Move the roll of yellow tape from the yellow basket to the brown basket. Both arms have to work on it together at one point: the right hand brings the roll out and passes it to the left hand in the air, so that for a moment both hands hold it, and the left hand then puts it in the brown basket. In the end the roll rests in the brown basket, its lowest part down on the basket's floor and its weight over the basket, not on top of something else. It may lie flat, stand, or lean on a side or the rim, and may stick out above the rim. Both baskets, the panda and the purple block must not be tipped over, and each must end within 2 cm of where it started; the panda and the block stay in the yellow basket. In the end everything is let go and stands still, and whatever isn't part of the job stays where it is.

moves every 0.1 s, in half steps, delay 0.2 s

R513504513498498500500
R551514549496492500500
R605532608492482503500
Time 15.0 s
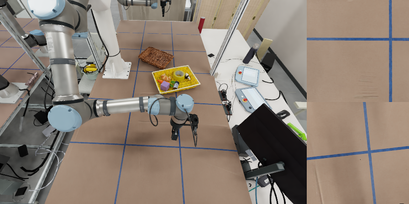C553 R532697341495600503485503401089 L538699756507600507496507400088

R661552689490472501500
R641546671490474501500
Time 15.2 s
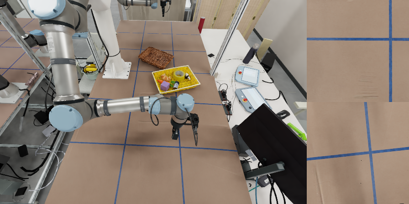C553 R535698344495600502487502401089 L538699756507600507496507400088

R667564749490466501500
R624550699492474501500
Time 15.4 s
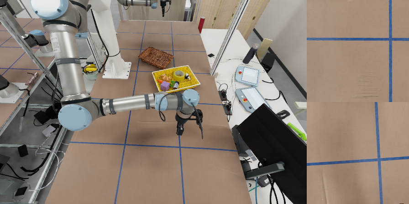C553 R545701355495600500493499400089 L538699756507600507496507400088

R642570788492466499500
R605556731496474498500
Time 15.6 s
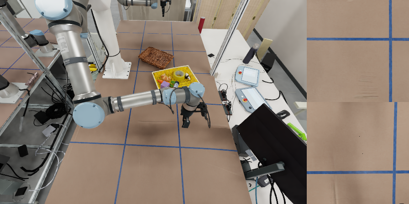C553 R554705368494600498499497400089 L538699756507600507496507400088

R614574830496466498500
R582556763498474498500
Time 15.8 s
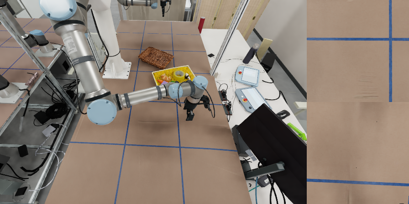C553 R563709387495600495507496400089 L538699756507600507496507400088

R556542702500482498500
R552554784502476496500
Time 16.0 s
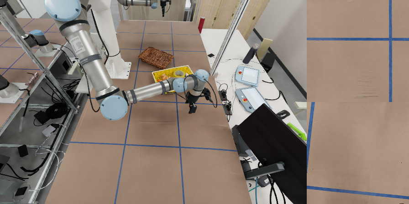C553 R568712400495600495512495401089 L538699756507600507496507400088

R534542726502482498500
R527556839504472496500
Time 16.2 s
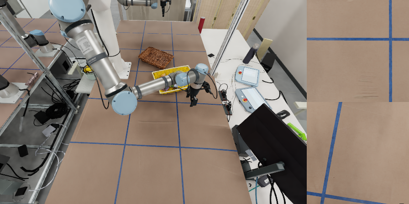C553 R572716418496600494517495402089 L538699756507600507496507400088

R516542772504478498500
R508532708502484498500
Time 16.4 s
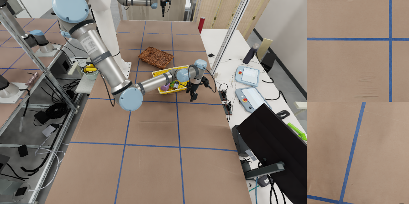C553 R574719435497600495522496403089 L538699756507600507496507400088

R490534768506480497500
R488526706504484498500
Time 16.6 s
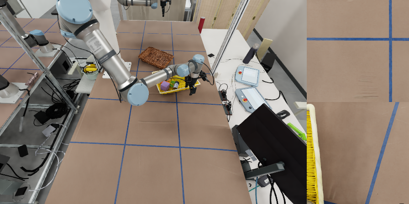C553 R575721447498600495525496403089 L538699756507600507496507400088

R471530776508480497500
R473520716506484497500
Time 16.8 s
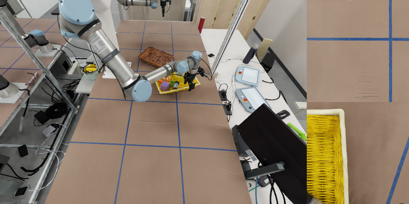C553 R574723464498600496529497404089 L538699756507600507496507400088

R461520735508484497500
R461514699506486497500
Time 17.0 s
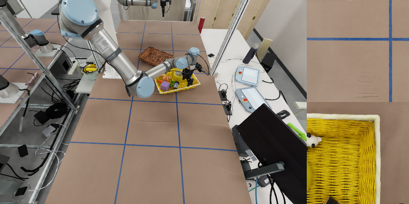C553 R573725475499600497532498405089 L538699756507600507496507400088

R470510646504490500500
R479504596504494500500
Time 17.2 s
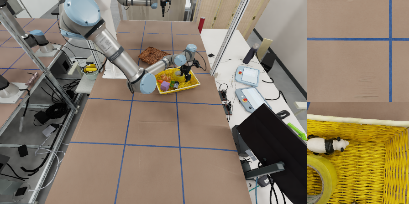C553 R571726488500600499535499406089 L538699756507600507496507400088

R489502553
R495500527
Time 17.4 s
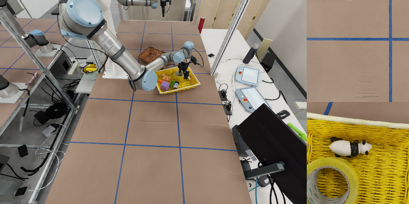C553 R569726497500600499537500407089 L538699756507600507496507400088

R497500514
R499500508
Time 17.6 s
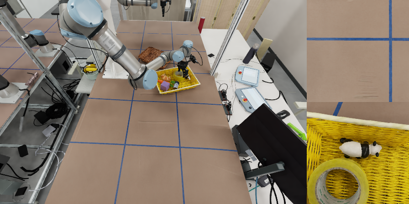C553 R568726499500600500537500407089 L538699756507600507496507400088

R498500504
hold
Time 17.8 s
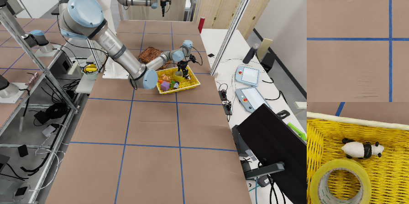C553 R568726500500600500537500407089 L538699756507600507496507400088

hold
hold
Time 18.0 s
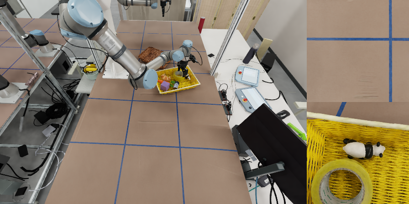C553 R568726500500600500537500407089 L538699756507600507496507400088

hold
R508510499500500500460
R514518501500500500460
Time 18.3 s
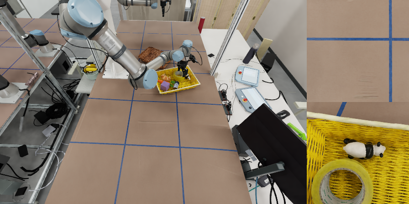C553 R568726500500600500537500407089 L538699756507600507496507400088

R514518501500500500460
R514524501
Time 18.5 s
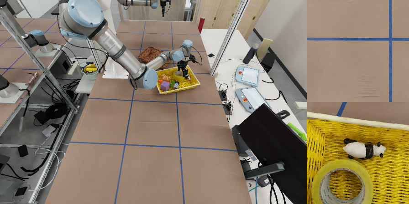C553 R568727500500600500538500407089 L538699756507600507496507400088

R514526501500500500466
R512526501498500500481
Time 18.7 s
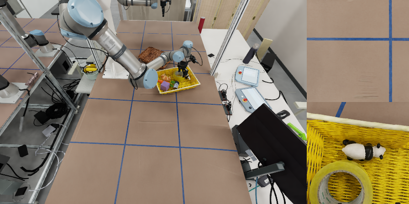C553 R569728500500600500538500407065 L538699756507600507496507400088

R510528501498500500495
R508528501
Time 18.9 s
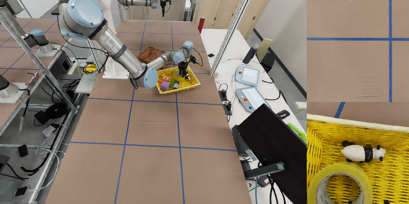C553 R570730500500600500538500407048 L538699756507600507496507400088

R506526499
R504524500
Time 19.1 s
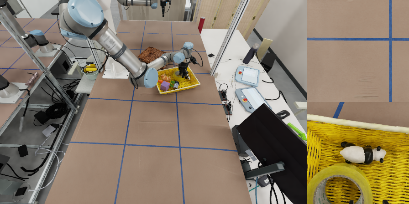C553 R571732500500600500538500407046 L538699756507600507496507400088

R502522500
R502520500
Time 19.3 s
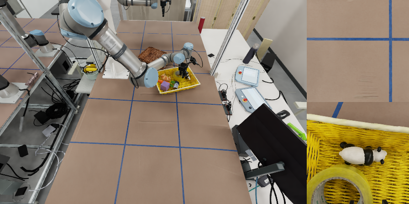C553 R571733500500600500538500407046 L538699756507600507496507400088

R500520500
R500518500
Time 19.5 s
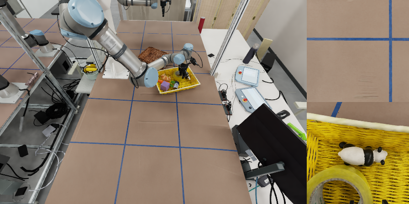C553 R571734500500600500538500407046 L538699756507600507496507400088

R500516500
R500514500
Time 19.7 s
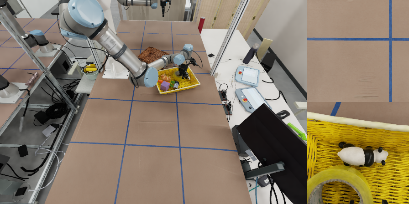C553 R571735500500600500538500407046 L538699756507600507496507400088

R500512500
R500512500
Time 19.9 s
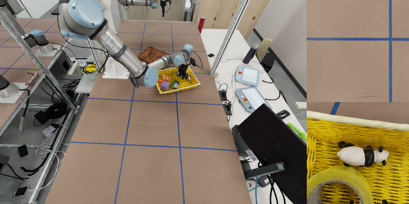C553 R571736500500600500538500407046 L538699756507600507496507400088

R500510500
R502510500
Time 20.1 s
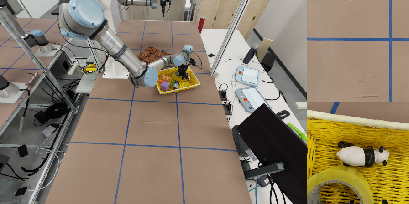C553 R571737500500600500538500407046 L538699756507600507496507400088

R502510500
R502508500
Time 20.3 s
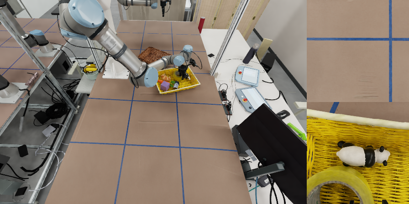C553 R571737500500600500538500407046 L538699756507600507496507400088

R500508500
R500508500
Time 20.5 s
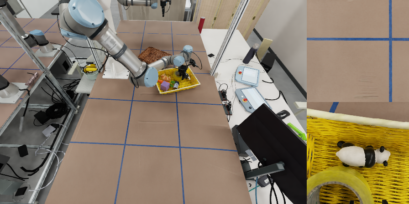C553 R571738500500600500538500407046 L538699756507600507496507400088

R500508500
R500510500
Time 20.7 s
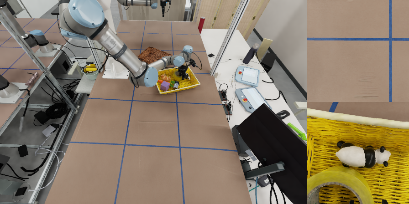C553 R571738500500600500538500407046 L538699756507600507496507400088

R500510500
R500510500
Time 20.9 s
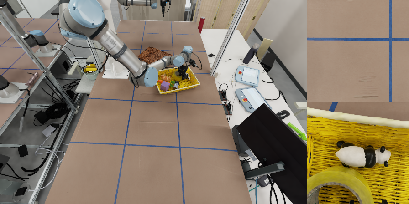C553 R571739500500600500538500407046 L538699756507600507496507400088

R500508500
R500504500500500500460
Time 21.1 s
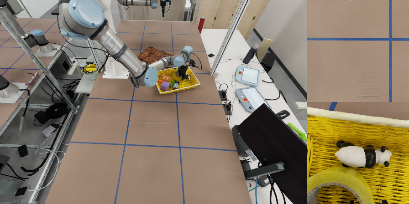C553 R571739500500600500538500407046 L538699756507600507496507400088

R502502500500500500460
R502500500500500500460
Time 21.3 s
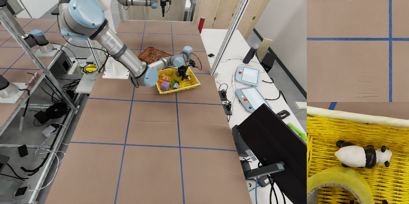C553 R571740500500600500538500407046 L538699756507600507496507400088

hold
R500500500500500500464
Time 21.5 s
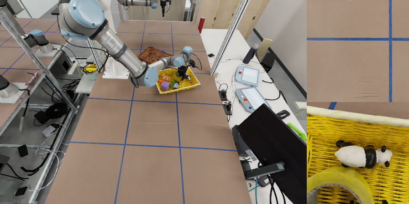C553 R571740500500600500538500407037 L538699756507600507496507400088

R500500498500500500478
R500500498500500500478
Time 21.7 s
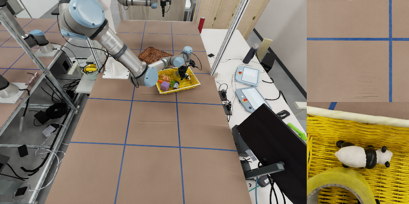C553 R571740500500600500538500407022 L538699756507600507496507400088

R500480498500500500478
R500458500
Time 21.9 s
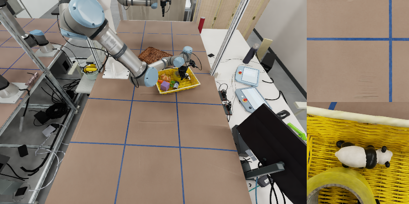C553 R571740501500600500538500407022 L538699756507600507496507400088

R496414504510500499490
R497376508520500498490
R488368523536500499490
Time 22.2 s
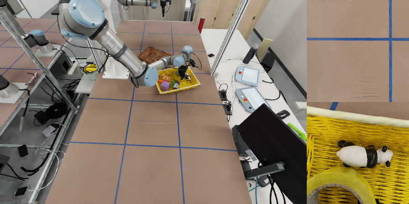C553 R571737501500600500538500407022 L538699756507600507496507400088

R479370536548500497490
R471382549558500496490
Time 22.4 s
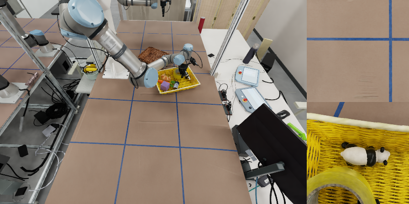C553 R570728502500600507538507408022 L538699756507600507496507400088

R466392560562500496490
R462398564564500496490
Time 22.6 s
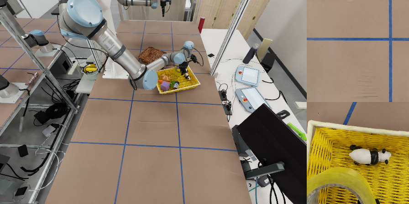C553 R569721505501598519538517409022 L538699756507600507496507400088

R460402566566500498490
R458404566566500498490
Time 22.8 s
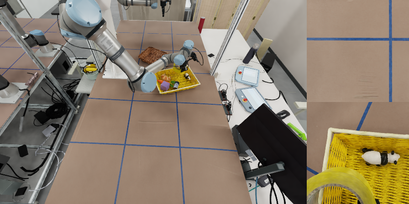C553 R567716508502596529538526411022 L538699756507600507496507400088

R456406567566500498490
R456406567566500498490
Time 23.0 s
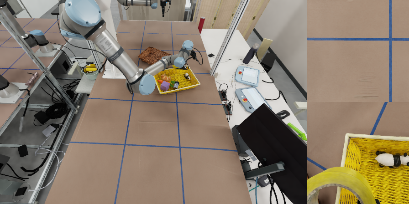C553 R565709514502589545538541417022 L538699756507600507496507400088

R456408565566500498490
R458408564566500498490
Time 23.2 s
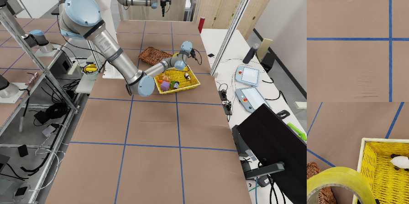C553 R563705517503584554538549422022 L538699756507600507496507400088

R458408564566500498490
R456410565566500498490
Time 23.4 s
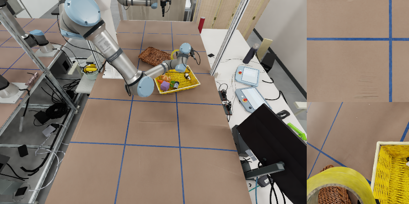C553 R560698522504574568539561431022 L538699756507600507496507400088

R454408569566498498490
R454408569566498498490
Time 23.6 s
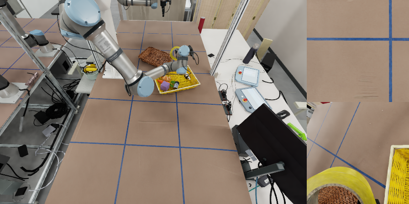C553 R558694525504566575539568438022 L538699756507600507496507400088

R454408569566498498490
R454408569566500498490
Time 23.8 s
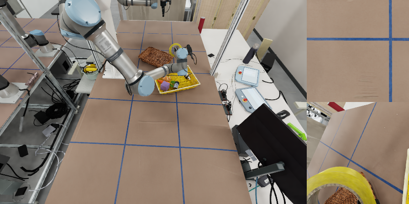C553 R555687531505552585540577450022 L538699756507600507496507400088

R456406569566500498490
R456406569568500497490
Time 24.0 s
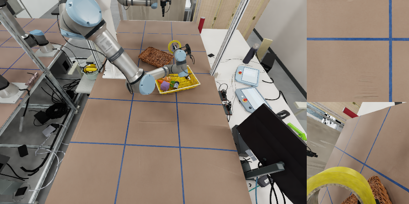C553 R552682535505540591540583461022 L538699756507600507496507400088

R456406569568500497490
R460414560562500496490
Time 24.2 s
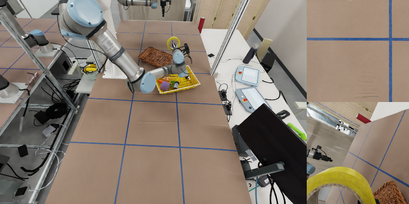C553 R550677538505530595541586470022 L538699756507600507496507400088

R465424554554500497490
R473444537538500498490
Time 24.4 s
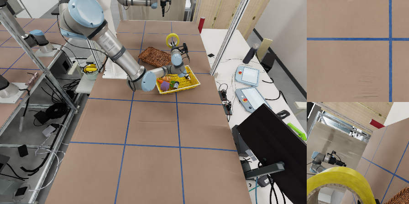C553 R548672542505517598541589482022 L538699756507600507496507400088

R482464524524500500490
R489480513514500501490
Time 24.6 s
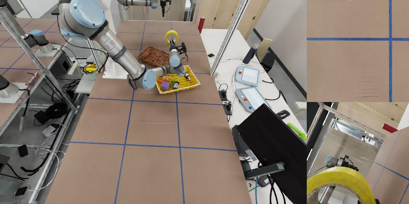C553 R546667546506505600542590493022 L538699756507600507496507400088

R495490507506500499490
R498494504
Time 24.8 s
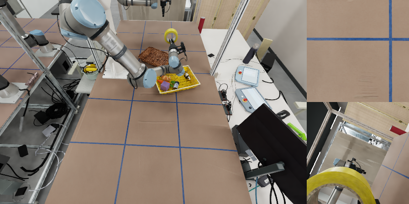C553 R545666546506502600542591496022 L538699756507600507496507400088

R498496502
hold
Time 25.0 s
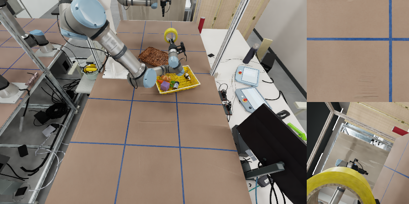C553 R545665547506501600542591497022 L538699756507600507496507400088

hold
hold
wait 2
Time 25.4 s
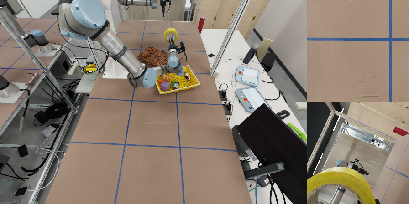C553 R545665547506500600542591497022 L538699756507600507496507400088

hold
hold
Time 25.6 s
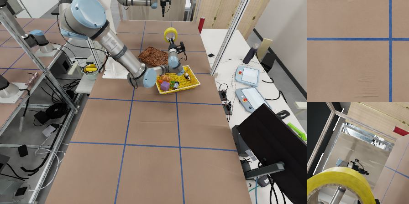C553 R545665547506501600542591497022 L537699755506600506496506400088

hold
L501500494
L501502474494502505500
L504504441487504507500
L508506399477506514500
L510506354470508519500
L510504312460508524500
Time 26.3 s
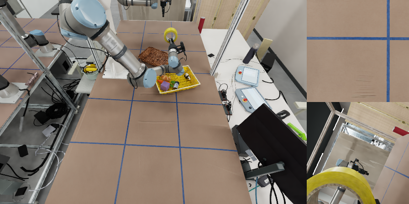C553 R545665547506501600542591497022 L538700752505600503495504400088

L508498270453510529500
L506488232443510532500
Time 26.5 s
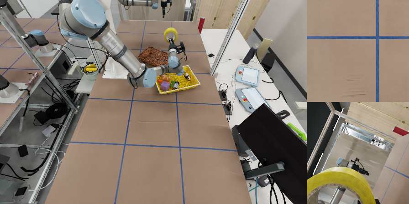C553 R545665547506501600542591497022 L538700740499600494493494400088

L503488285454508527500
L501478261449506529500
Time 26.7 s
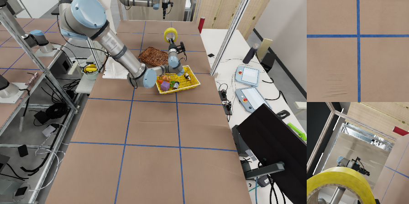C553 R544665547506501600542591497022 L539700729494599486492486401088

L498464235445504531500
L497468285456502524500
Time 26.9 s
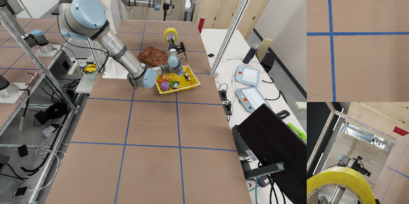C553 R545665547506501600542591497022 L539699715488596476492475404088

L496454249448500527500
L495438219441498530500
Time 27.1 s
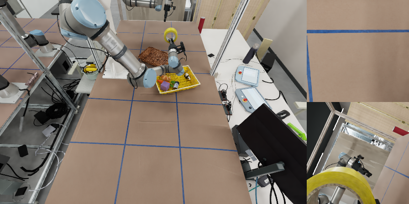C553 R545665547506501600542591497022 L539698699481592465493464407088

L496448269452498525500
L496430235445494529500
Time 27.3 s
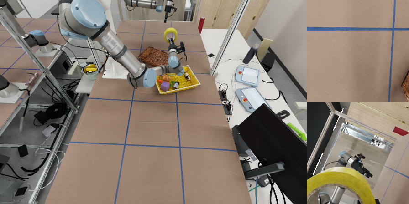C553 R545665547506501600542591497022 L538695685477587456495454411088

L496414213441492532500
L497428267452492525500
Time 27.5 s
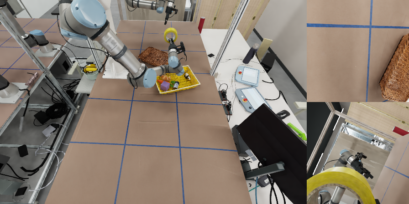C553 R545665547506501600542591497022 L538691670472580446499444417088

L499412241446488527500
L503398224443484530500
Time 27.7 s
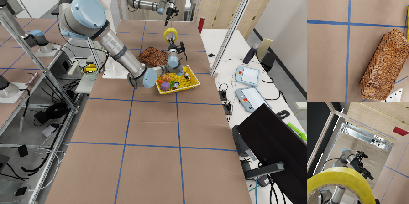C553 R545665547506501600542591497022 L538685650468569435506433426088

L505418279454486523500
L509404260450482525500
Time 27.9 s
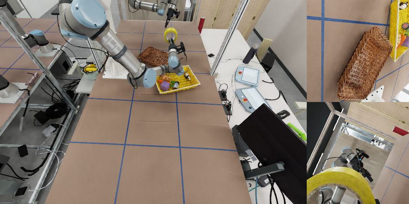C553 R545665547506501600542591497022 L538680635466559427512425434088

L514396251448476525500
L511416302458480520500
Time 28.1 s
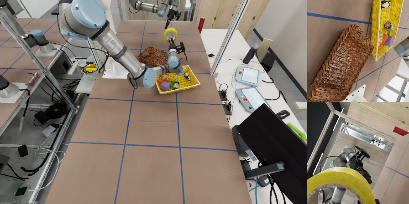C553 R545665547506501600542591497022 L538675620466549420518420443088

L516408289456476522500
L520404289456474522500
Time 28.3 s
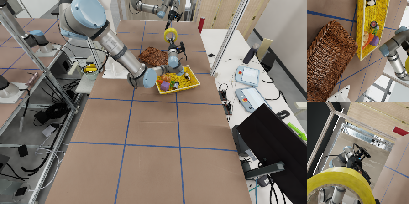C553 R545665547506501600542591497022 L539670610467541415523416450088

L525398281454468525500
L529396282454466525500
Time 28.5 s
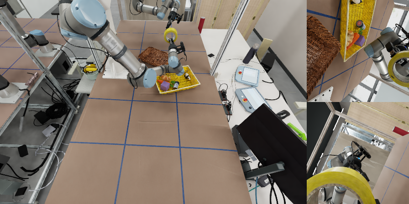C553 R545665547506501600542591497022 L540663595471530409531413461088

L530402296458464522500
L529412318462466520500
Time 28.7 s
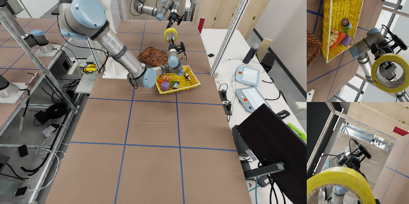C553 R545665547506501600542591497022 L542659584474522406536412470088

L527424347468468517500
L524436373473472515500
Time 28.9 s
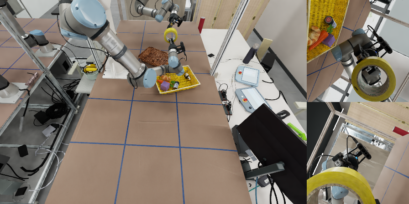C553 R545665547506501600542591497022 L544652570482510402544412483088

L519450402479476512500
L513464430487484507500
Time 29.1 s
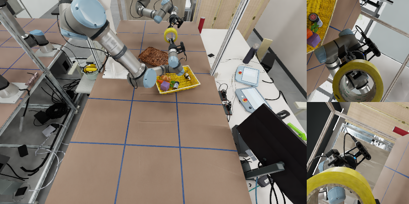C553 R545665547506501600542591497022 L545648563487505401547412489088

L508478457492490505500
L504488476496494502500
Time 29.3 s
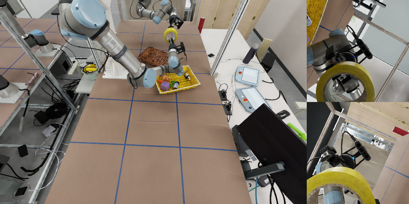C553 R545665547506501600542591497022 L547645557492501400549413496088

L501494486
L499496492
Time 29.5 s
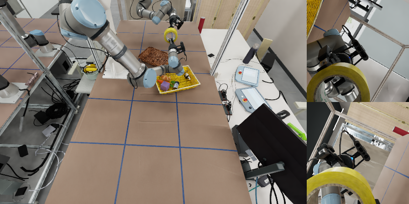C553 R545665547506501600542591497022 L547645556494500400550413497088

L497496494
L498498496
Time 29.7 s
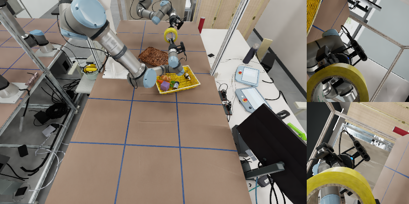C553 R545665547506501600542591497022 L547644555494500400550414498088

hold
hold
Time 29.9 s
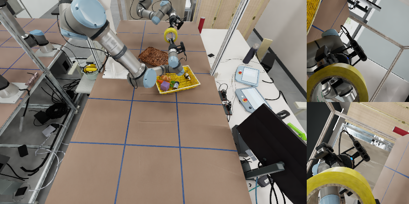C553 R545665547506501600542591497022 L547644555495499400550414498088

hold
hold
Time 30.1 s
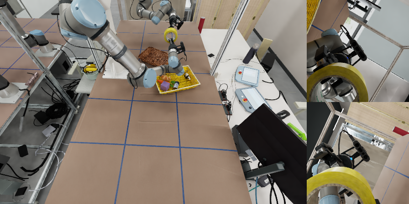C553 R545665547506501600542591497022 L547644555494499400550414498088

hold
L499500492500500500460
L498500484500500500460
L498500478500500500460
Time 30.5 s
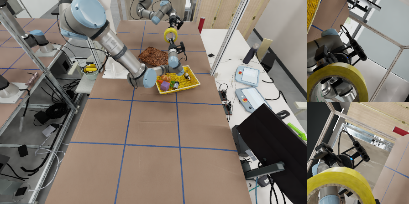C553 R545665547506501600542591497022 L547644554494499400550413498088

L499500474
L499502474500500500472
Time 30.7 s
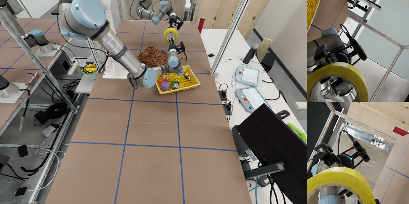C553 R545665547506501600542591497022 L546644553494499400550413498076

L499502474500500500486
L500502476
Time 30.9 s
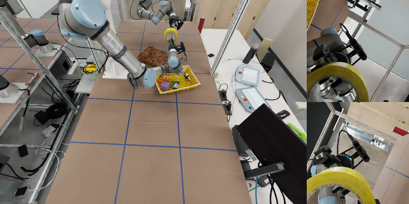C553 R545665547506501600542591497022 L546644551494499400550413498048

L500502478
L502502480
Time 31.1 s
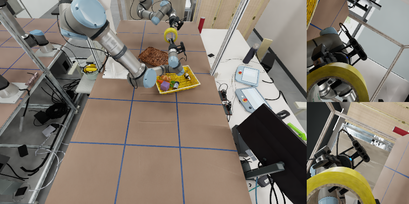C553 R545665547506501600542591497022 L546644550494499400550413498048

L502502482
L502502484
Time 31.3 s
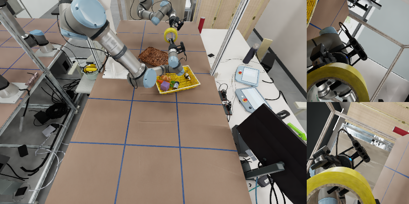C553 R545665547506501600542591497022 L546644549494499400550413498048

L500502484
L501502486
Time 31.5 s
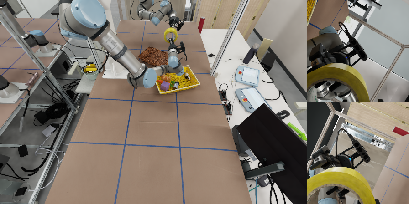C553 R545665547506501600542591497022 L546644548494499400550413498048

L501502490
L501502490
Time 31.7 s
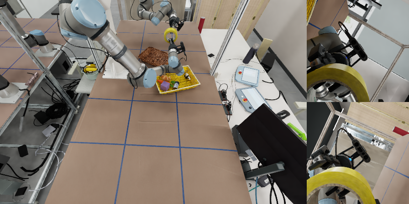C553 R545665547506501600542591497022 L546644547494499400550413498048

L501502492
L501502492
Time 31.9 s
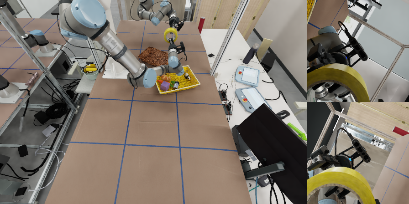C553 R545665547506501600542591497022 L546644546494499400550413498048

L501502492
L501502492
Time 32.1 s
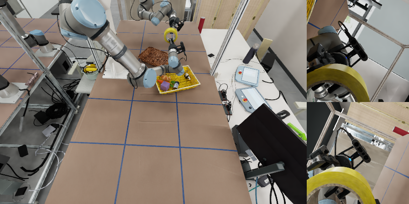C553 R545665547506501600542591497022 L546644546494499400550413498048

L501502492
L501502492
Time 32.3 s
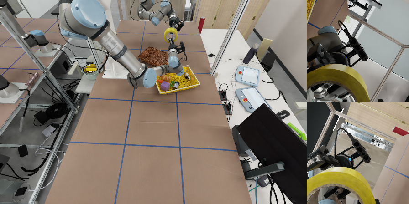C553 R545665547506501600542591497022 L546644545494499400550413498048

L501502492
L501502492
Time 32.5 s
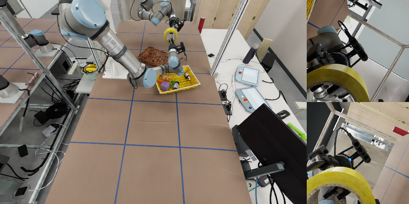C553 R545665547506501600542591497022 L546644545494499400550413498048

L501502492
L501502492
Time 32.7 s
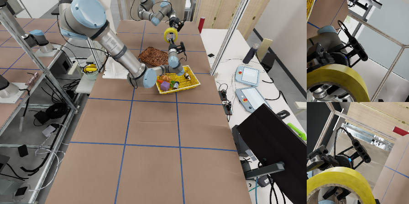C553 R545665547506501600542591497022 L546644544494499400550413498048

L501502494
L502502496500500500460
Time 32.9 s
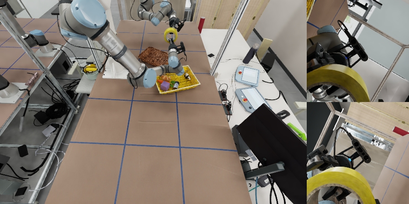C553 R545665547506501600542591497022 L546644544494499400550413498048

L502502498500500500460
L502502500500500500460
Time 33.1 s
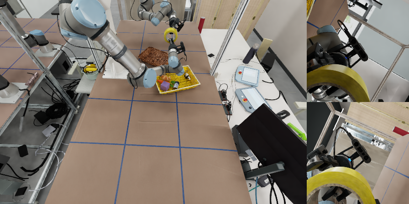C553 R545665547506501600542591497022 L546644543494499400550413498048

hold
L502500502500500500464
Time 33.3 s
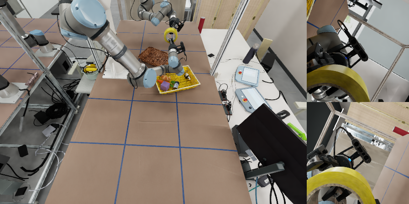C553 R545665547506501600542591497022 L546644543494499400550413498037

L502500502500500500478
L502500502500500500478
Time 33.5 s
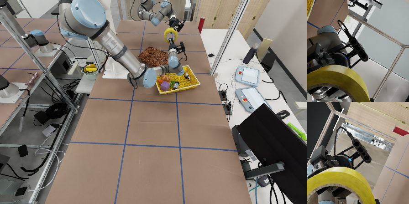C553 R545665547506501600542591497022 L546644543494499400550413498022

L502500502500500500478
hold
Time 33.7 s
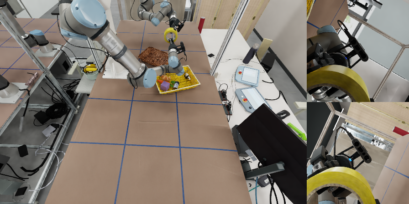C553 R545665547506501600542591497022 L546644543494499400550413498022

hold
R500500500502500500525
R500500500502500500525
R500500500502500500525
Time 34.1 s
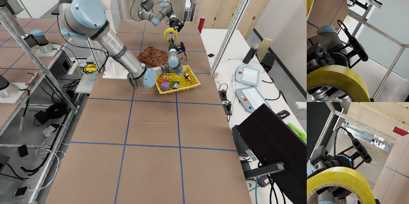C553 R545665547506501600542591497022 L546644543494499400550413498022

R500500500500500500525
R499502488500500500523
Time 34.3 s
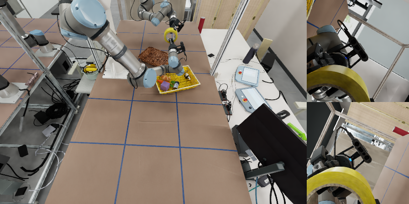C553 R545665547506500600542590498024 L546644543494499400550413498022

R500504476498500502508
R499504464
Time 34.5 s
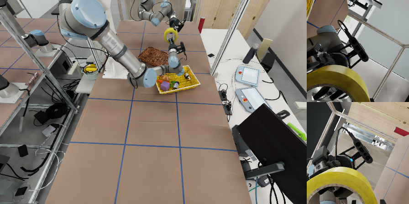C553 R545664547506500600543590498047 L546644543494499400550413498022

R500504454
R499502450
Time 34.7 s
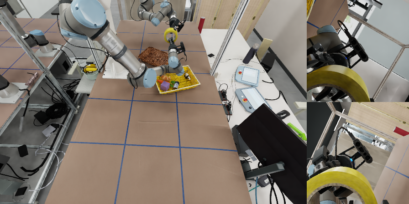C553 R544665545505500600542591498047 L546644543494499400550413498022

R499502450
R496474422
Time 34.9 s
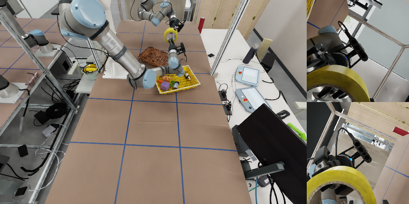C553 R544665542505500600542591498047 L546644543494499400550413498022

R494446394
R495448408
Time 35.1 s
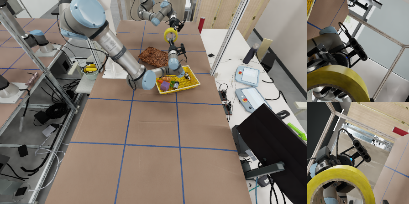C553 R544664538505500600542591498047 L546644543494499400550413498022

R497458430
R498476458
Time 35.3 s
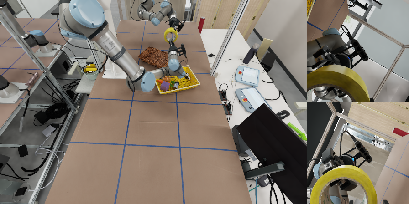C553 R544661533505500600542591498047 L546644544494499400550413498022

R500488476
R499496488
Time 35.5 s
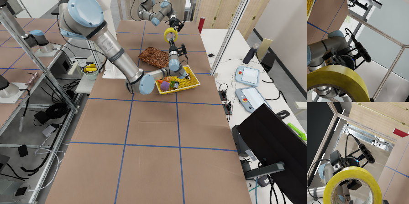C553 R544658529505500600542591498047 L546644544494499400550413498022

R499498494
hold
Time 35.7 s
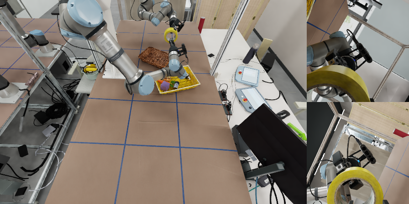C553 R544658528505500600542591498047 L546644544494499400550413498022

hold
R500502504
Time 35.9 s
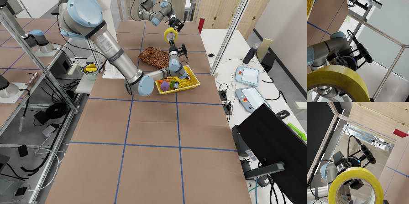C553 R544658528505500600542591497047 L546644544494499400550413498022

R500502504
R500502504
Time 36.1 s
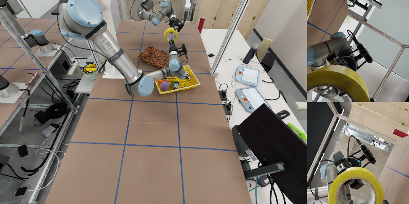C553 R544658528506501600542591497047 L546644544494499400550413498022

hold
hold
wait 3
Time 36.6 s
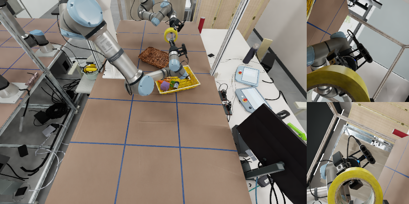C553 R544658528506501600542591497047 L546644544494499400550413498022

hold
hold
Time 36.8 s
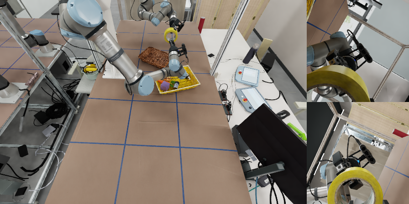C553 R544658528506500600542591497047 L546644544494499400550413498022

hold
L500504498502498502490
L506512497504496504490
L512526495509492505490
L517544492513490509490
L525564490517486510490
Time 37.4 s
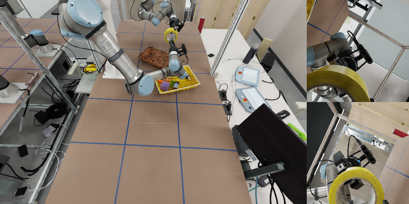C553 R544658528506500600542591497047 L547645544495500400551414497022

L531584489523482514490
L535604491530478517490
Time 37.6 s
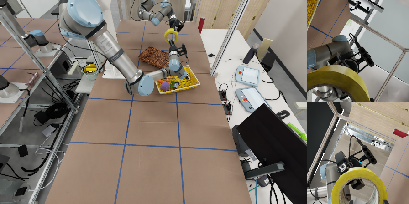C553 R544658528505500600542591497047 L548649543498504400553415496022

L536620495536474521490
L534634499542472522490
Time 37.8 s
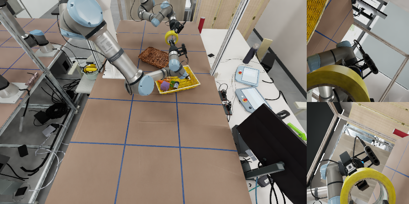C553 R544658528505500600542591497047 L550653543501508400555417494022

L529646507547468526490
L521654514551468525490
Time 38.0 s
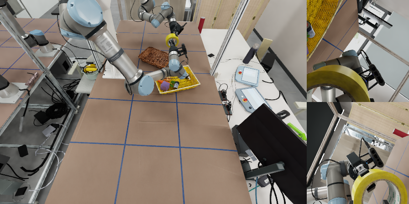C553 R544658528505500600542591497047 L553663542508518402560421490022

L512660525557468527490
L499662534561468528490
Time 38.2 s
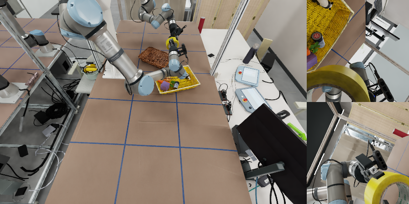C553 R544658528505500600542591497047 L554669543512526404564424487022

L486660546565468528490
L471654555567468530490
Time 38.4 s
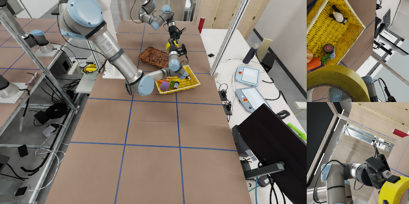C553 R544658528505500600542591497047 L555679544517538409569429483022

L456644565569470529490
L443632574571472529490
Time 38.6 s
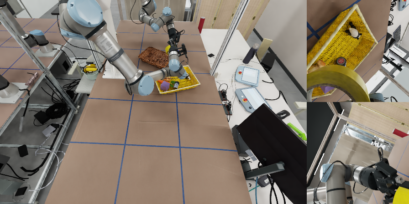C553 R544658528505501600542591497047 L555689547520551416574436479022

L429616579571474529490
L420600584571476529490
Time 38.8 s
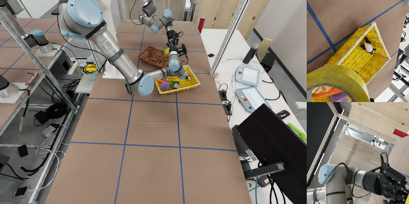C553 R544658528505501600542591497047 L552698551521564426579444475022

L410582587571478529490
L404564588569480529490
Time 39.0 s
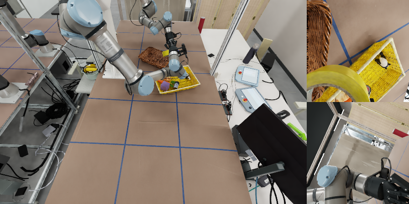C553 R544658528506501600542591497047 L547706557521578441585456471022

L400546584567484530490
L399528580565486528490
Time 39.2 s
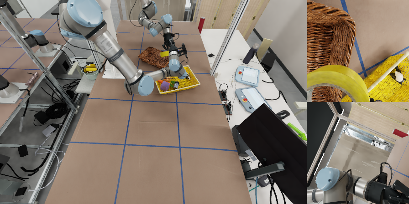C553 R544658528506501600542591497047 L543710561519585451588463470022

L401512574561488526490
L404500568557490525490
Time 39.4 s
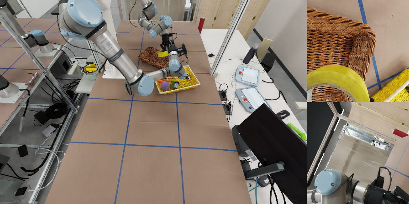C553 R544658528506501600542591497047 L535713568514593467591475468022

L411492561550492523490
L421486552544492520490
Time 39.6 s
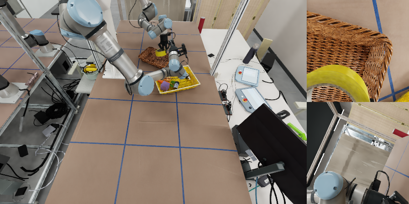C553 R544658528506501600542591497047 L530713572509597479593484468022

L432482543538494518490
L445482531530496515490
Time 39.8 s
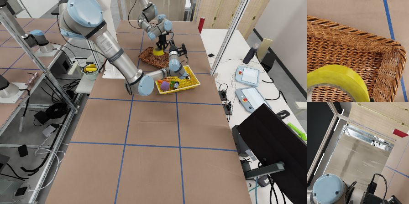C553 R544658528506501600542591497047 L526713575506599486594490468022

L458486522523496510490
L473490513515498507490
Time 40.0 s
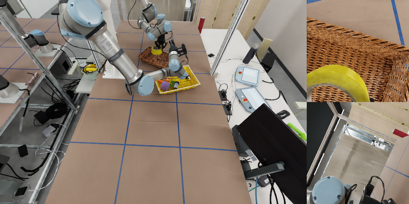C553 R544658528506501600542591497047 L521712578502600495595496469022

L483494508508498503490
L490496503
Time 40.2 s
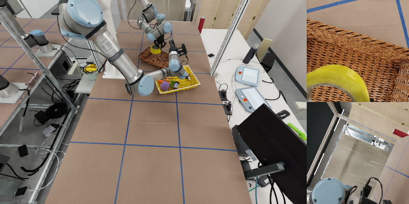C553 R544658528506501600542591497047 L520711579501600498595499469022

L494498501
L496498498
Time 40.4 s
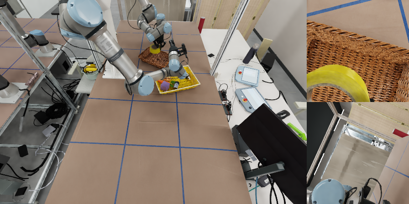C553 R544658528506501600542591497047 L519711579500600500595499469022

hold
hold
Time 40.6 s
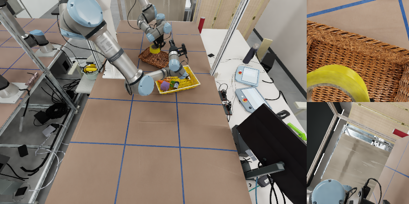C553 R544658528506501600542591497047 L519711579500600500595500469022

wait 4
L500512500
L502522502
L502534502
L502542504
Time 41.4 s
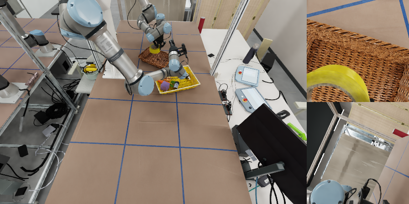C553 R544658528506501600542591497047 L518711579500600500595500469022

L501548506
L501550508
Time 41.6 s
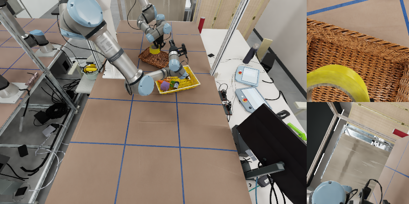C553 R544658528506501600542591497047 L519713578500600500595500469022

L501550506
L501550506
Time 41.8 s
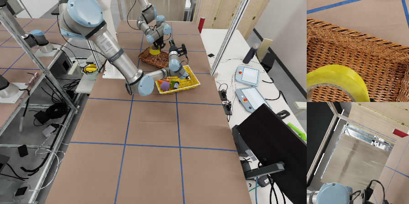C553 R544658528506501600542591497047 L519716578500600500595500469022

L501550506
L501550506
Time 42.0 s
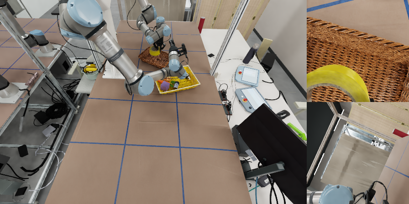C553 R544658528506501600542591497047 L519719578500600500595500469022

L501550506
L501550506
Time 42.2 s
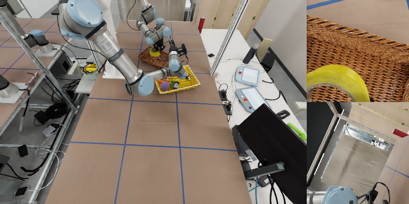C553 R544658528506501600542591497047 L519722578500600500595500469022

L501550506
L501550506
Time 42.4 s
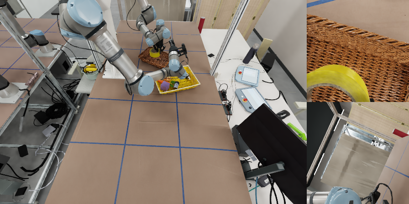C553 R544658528506501600542591497047 L519724578500600500595500469022

L501550506
L501550506
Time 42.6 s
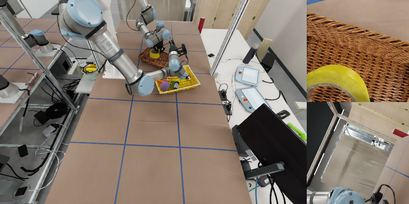C553 R544658528506501600542591497047 L519726578500600500595500469022

L501550508
L501550508
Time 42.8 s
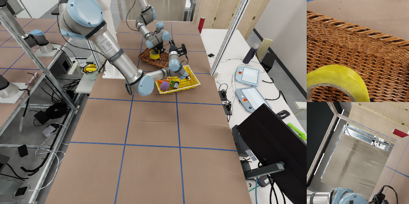C553 R544658528506501600542591497047 L519729578500600500595500469022

L501546508
L501542506
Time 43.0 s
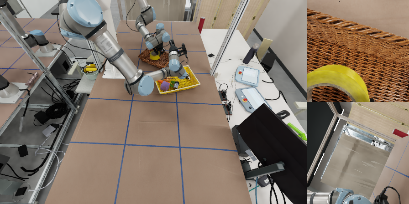C553 R544658528506501600542591497047 L519733578500600500595500469022

L501536506
L501530506
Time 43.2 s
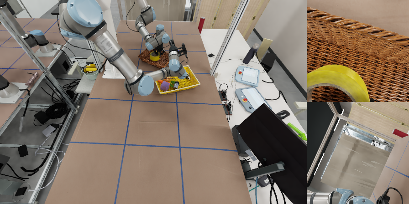C553 R544658528506500600542591497047 L519734579500600500595500469022

L501524506
L501518506
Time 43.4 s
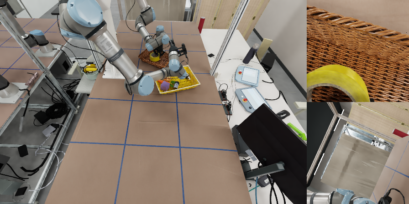C553 R544658528506500600542591497047 L519737579500600500595500469022

L501514506
L501510506
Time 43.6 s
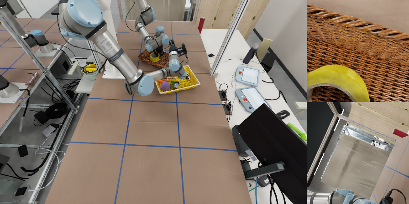C553 R544658528506500600542591497047 L519738579500600500595500469022

L501508506500500500521
L501504506500500500521
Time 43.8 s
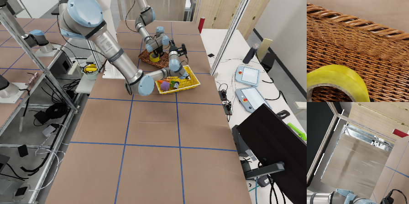C553 R544658528506500600542591497047 L519738579500600500595500469022

L501504506500500500521
L499502506502500500521
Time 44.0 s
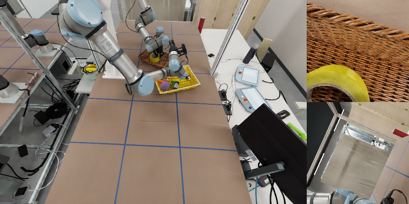C553 R544658528506500600542591497047 L519738579500600500595500469024

L500468504500500500517
L500436502
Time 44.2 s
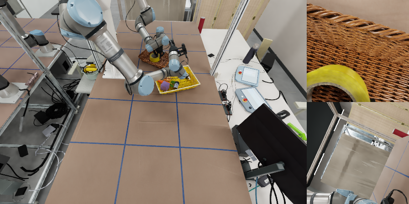C553 R544658528506500600542591497047 L519739579500600500595500469041

L500390502
L504352502
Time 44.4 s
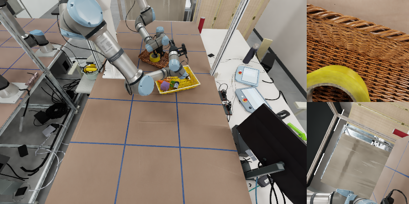C553 R544658528506500600542591497047 L518736579500600500595500469043

L504374502
L504406500
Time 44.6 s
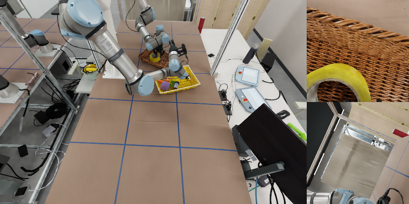C553 R544658528506500600542591497047 L518728579500600500595500469043

L504442498
L504468498
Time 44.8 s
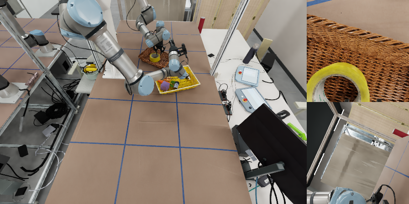C553 R544658528506500600542591497047 L518722580500600500595500469043

L504484498
L502498498
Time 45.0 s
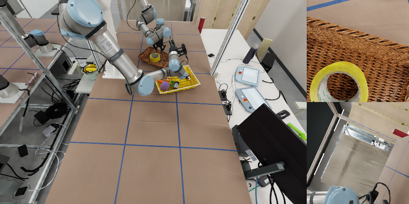C553 R544658528506500600542591497047 L518719580500600500595500469043

L502506498
L500510500
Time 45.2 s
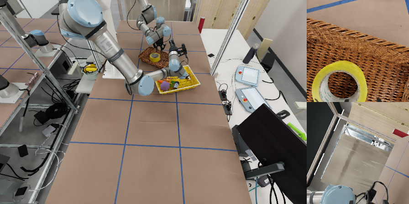C553 R544658528506500600542591497047 L519717579500600500595500469043

L500510500
L500510500
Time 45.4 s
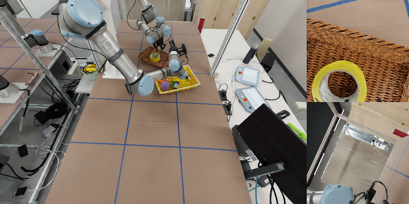C553 R544658528506500600542591497047 L519717579500600499595500469043

L498508502
L496506500
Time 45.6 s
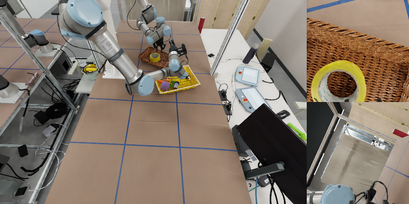C553 R544658528506500600542591497047 L519718579501600499595499469043

L496504500
L496502502
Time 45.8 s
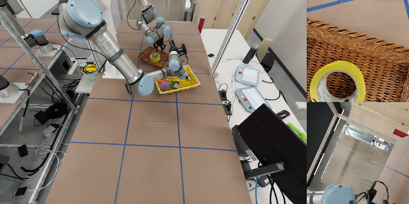C553 R544658528506500600542591497047 L519718579501600499595499469043

hold
hold
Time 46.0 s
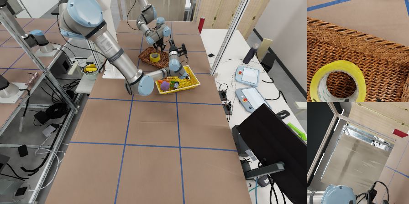C553 R544658528506500600542591497047 L519719579500600499595499469043

hold
hold
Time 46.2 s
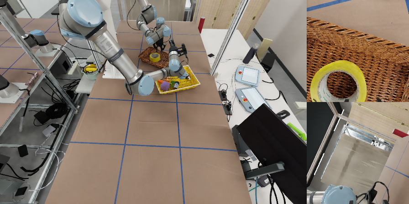C553 R544658528506500600542591497047 L519719579500600500595500469043

hold
hold
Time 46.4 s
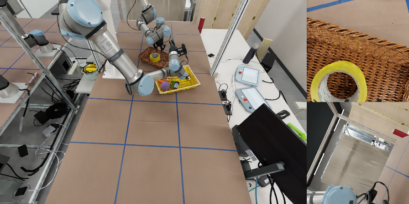C553 R544658528506500600542591497047 L519719579500600500595500469043

hold
hold
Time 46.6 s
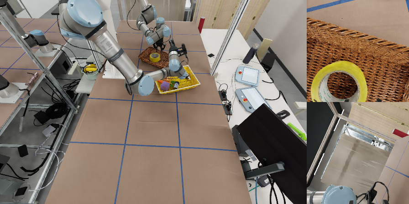C553 R544658528506500600542591497047 L518719579500600500595500469043

hold
hold
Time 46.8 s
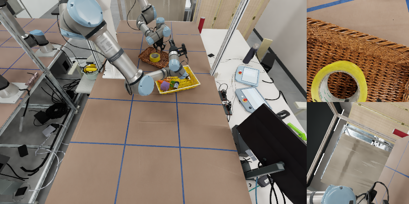C553 R544658528506500600542591497047 L518719579500600500595500469043

hold
hold
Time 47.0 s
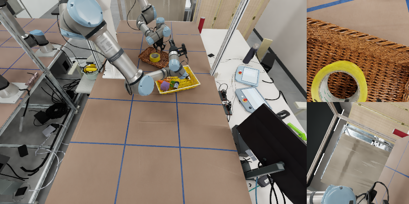C553 R544658528506500600542591497047 L518719579500600500595500469043

hold
hold
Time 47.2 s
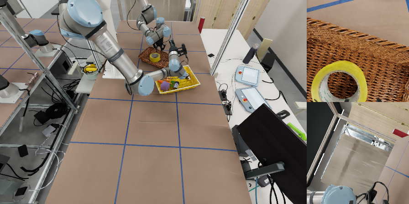C553 R544658528506500600542591497047 L518719579500600500595500469043

hold
hold
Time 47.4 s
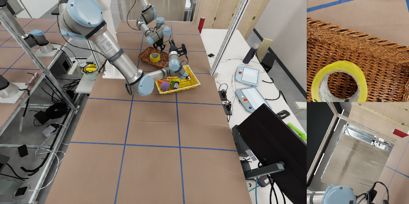C553 R544658528506500600542591497047 L518719579500600500595500469043

done
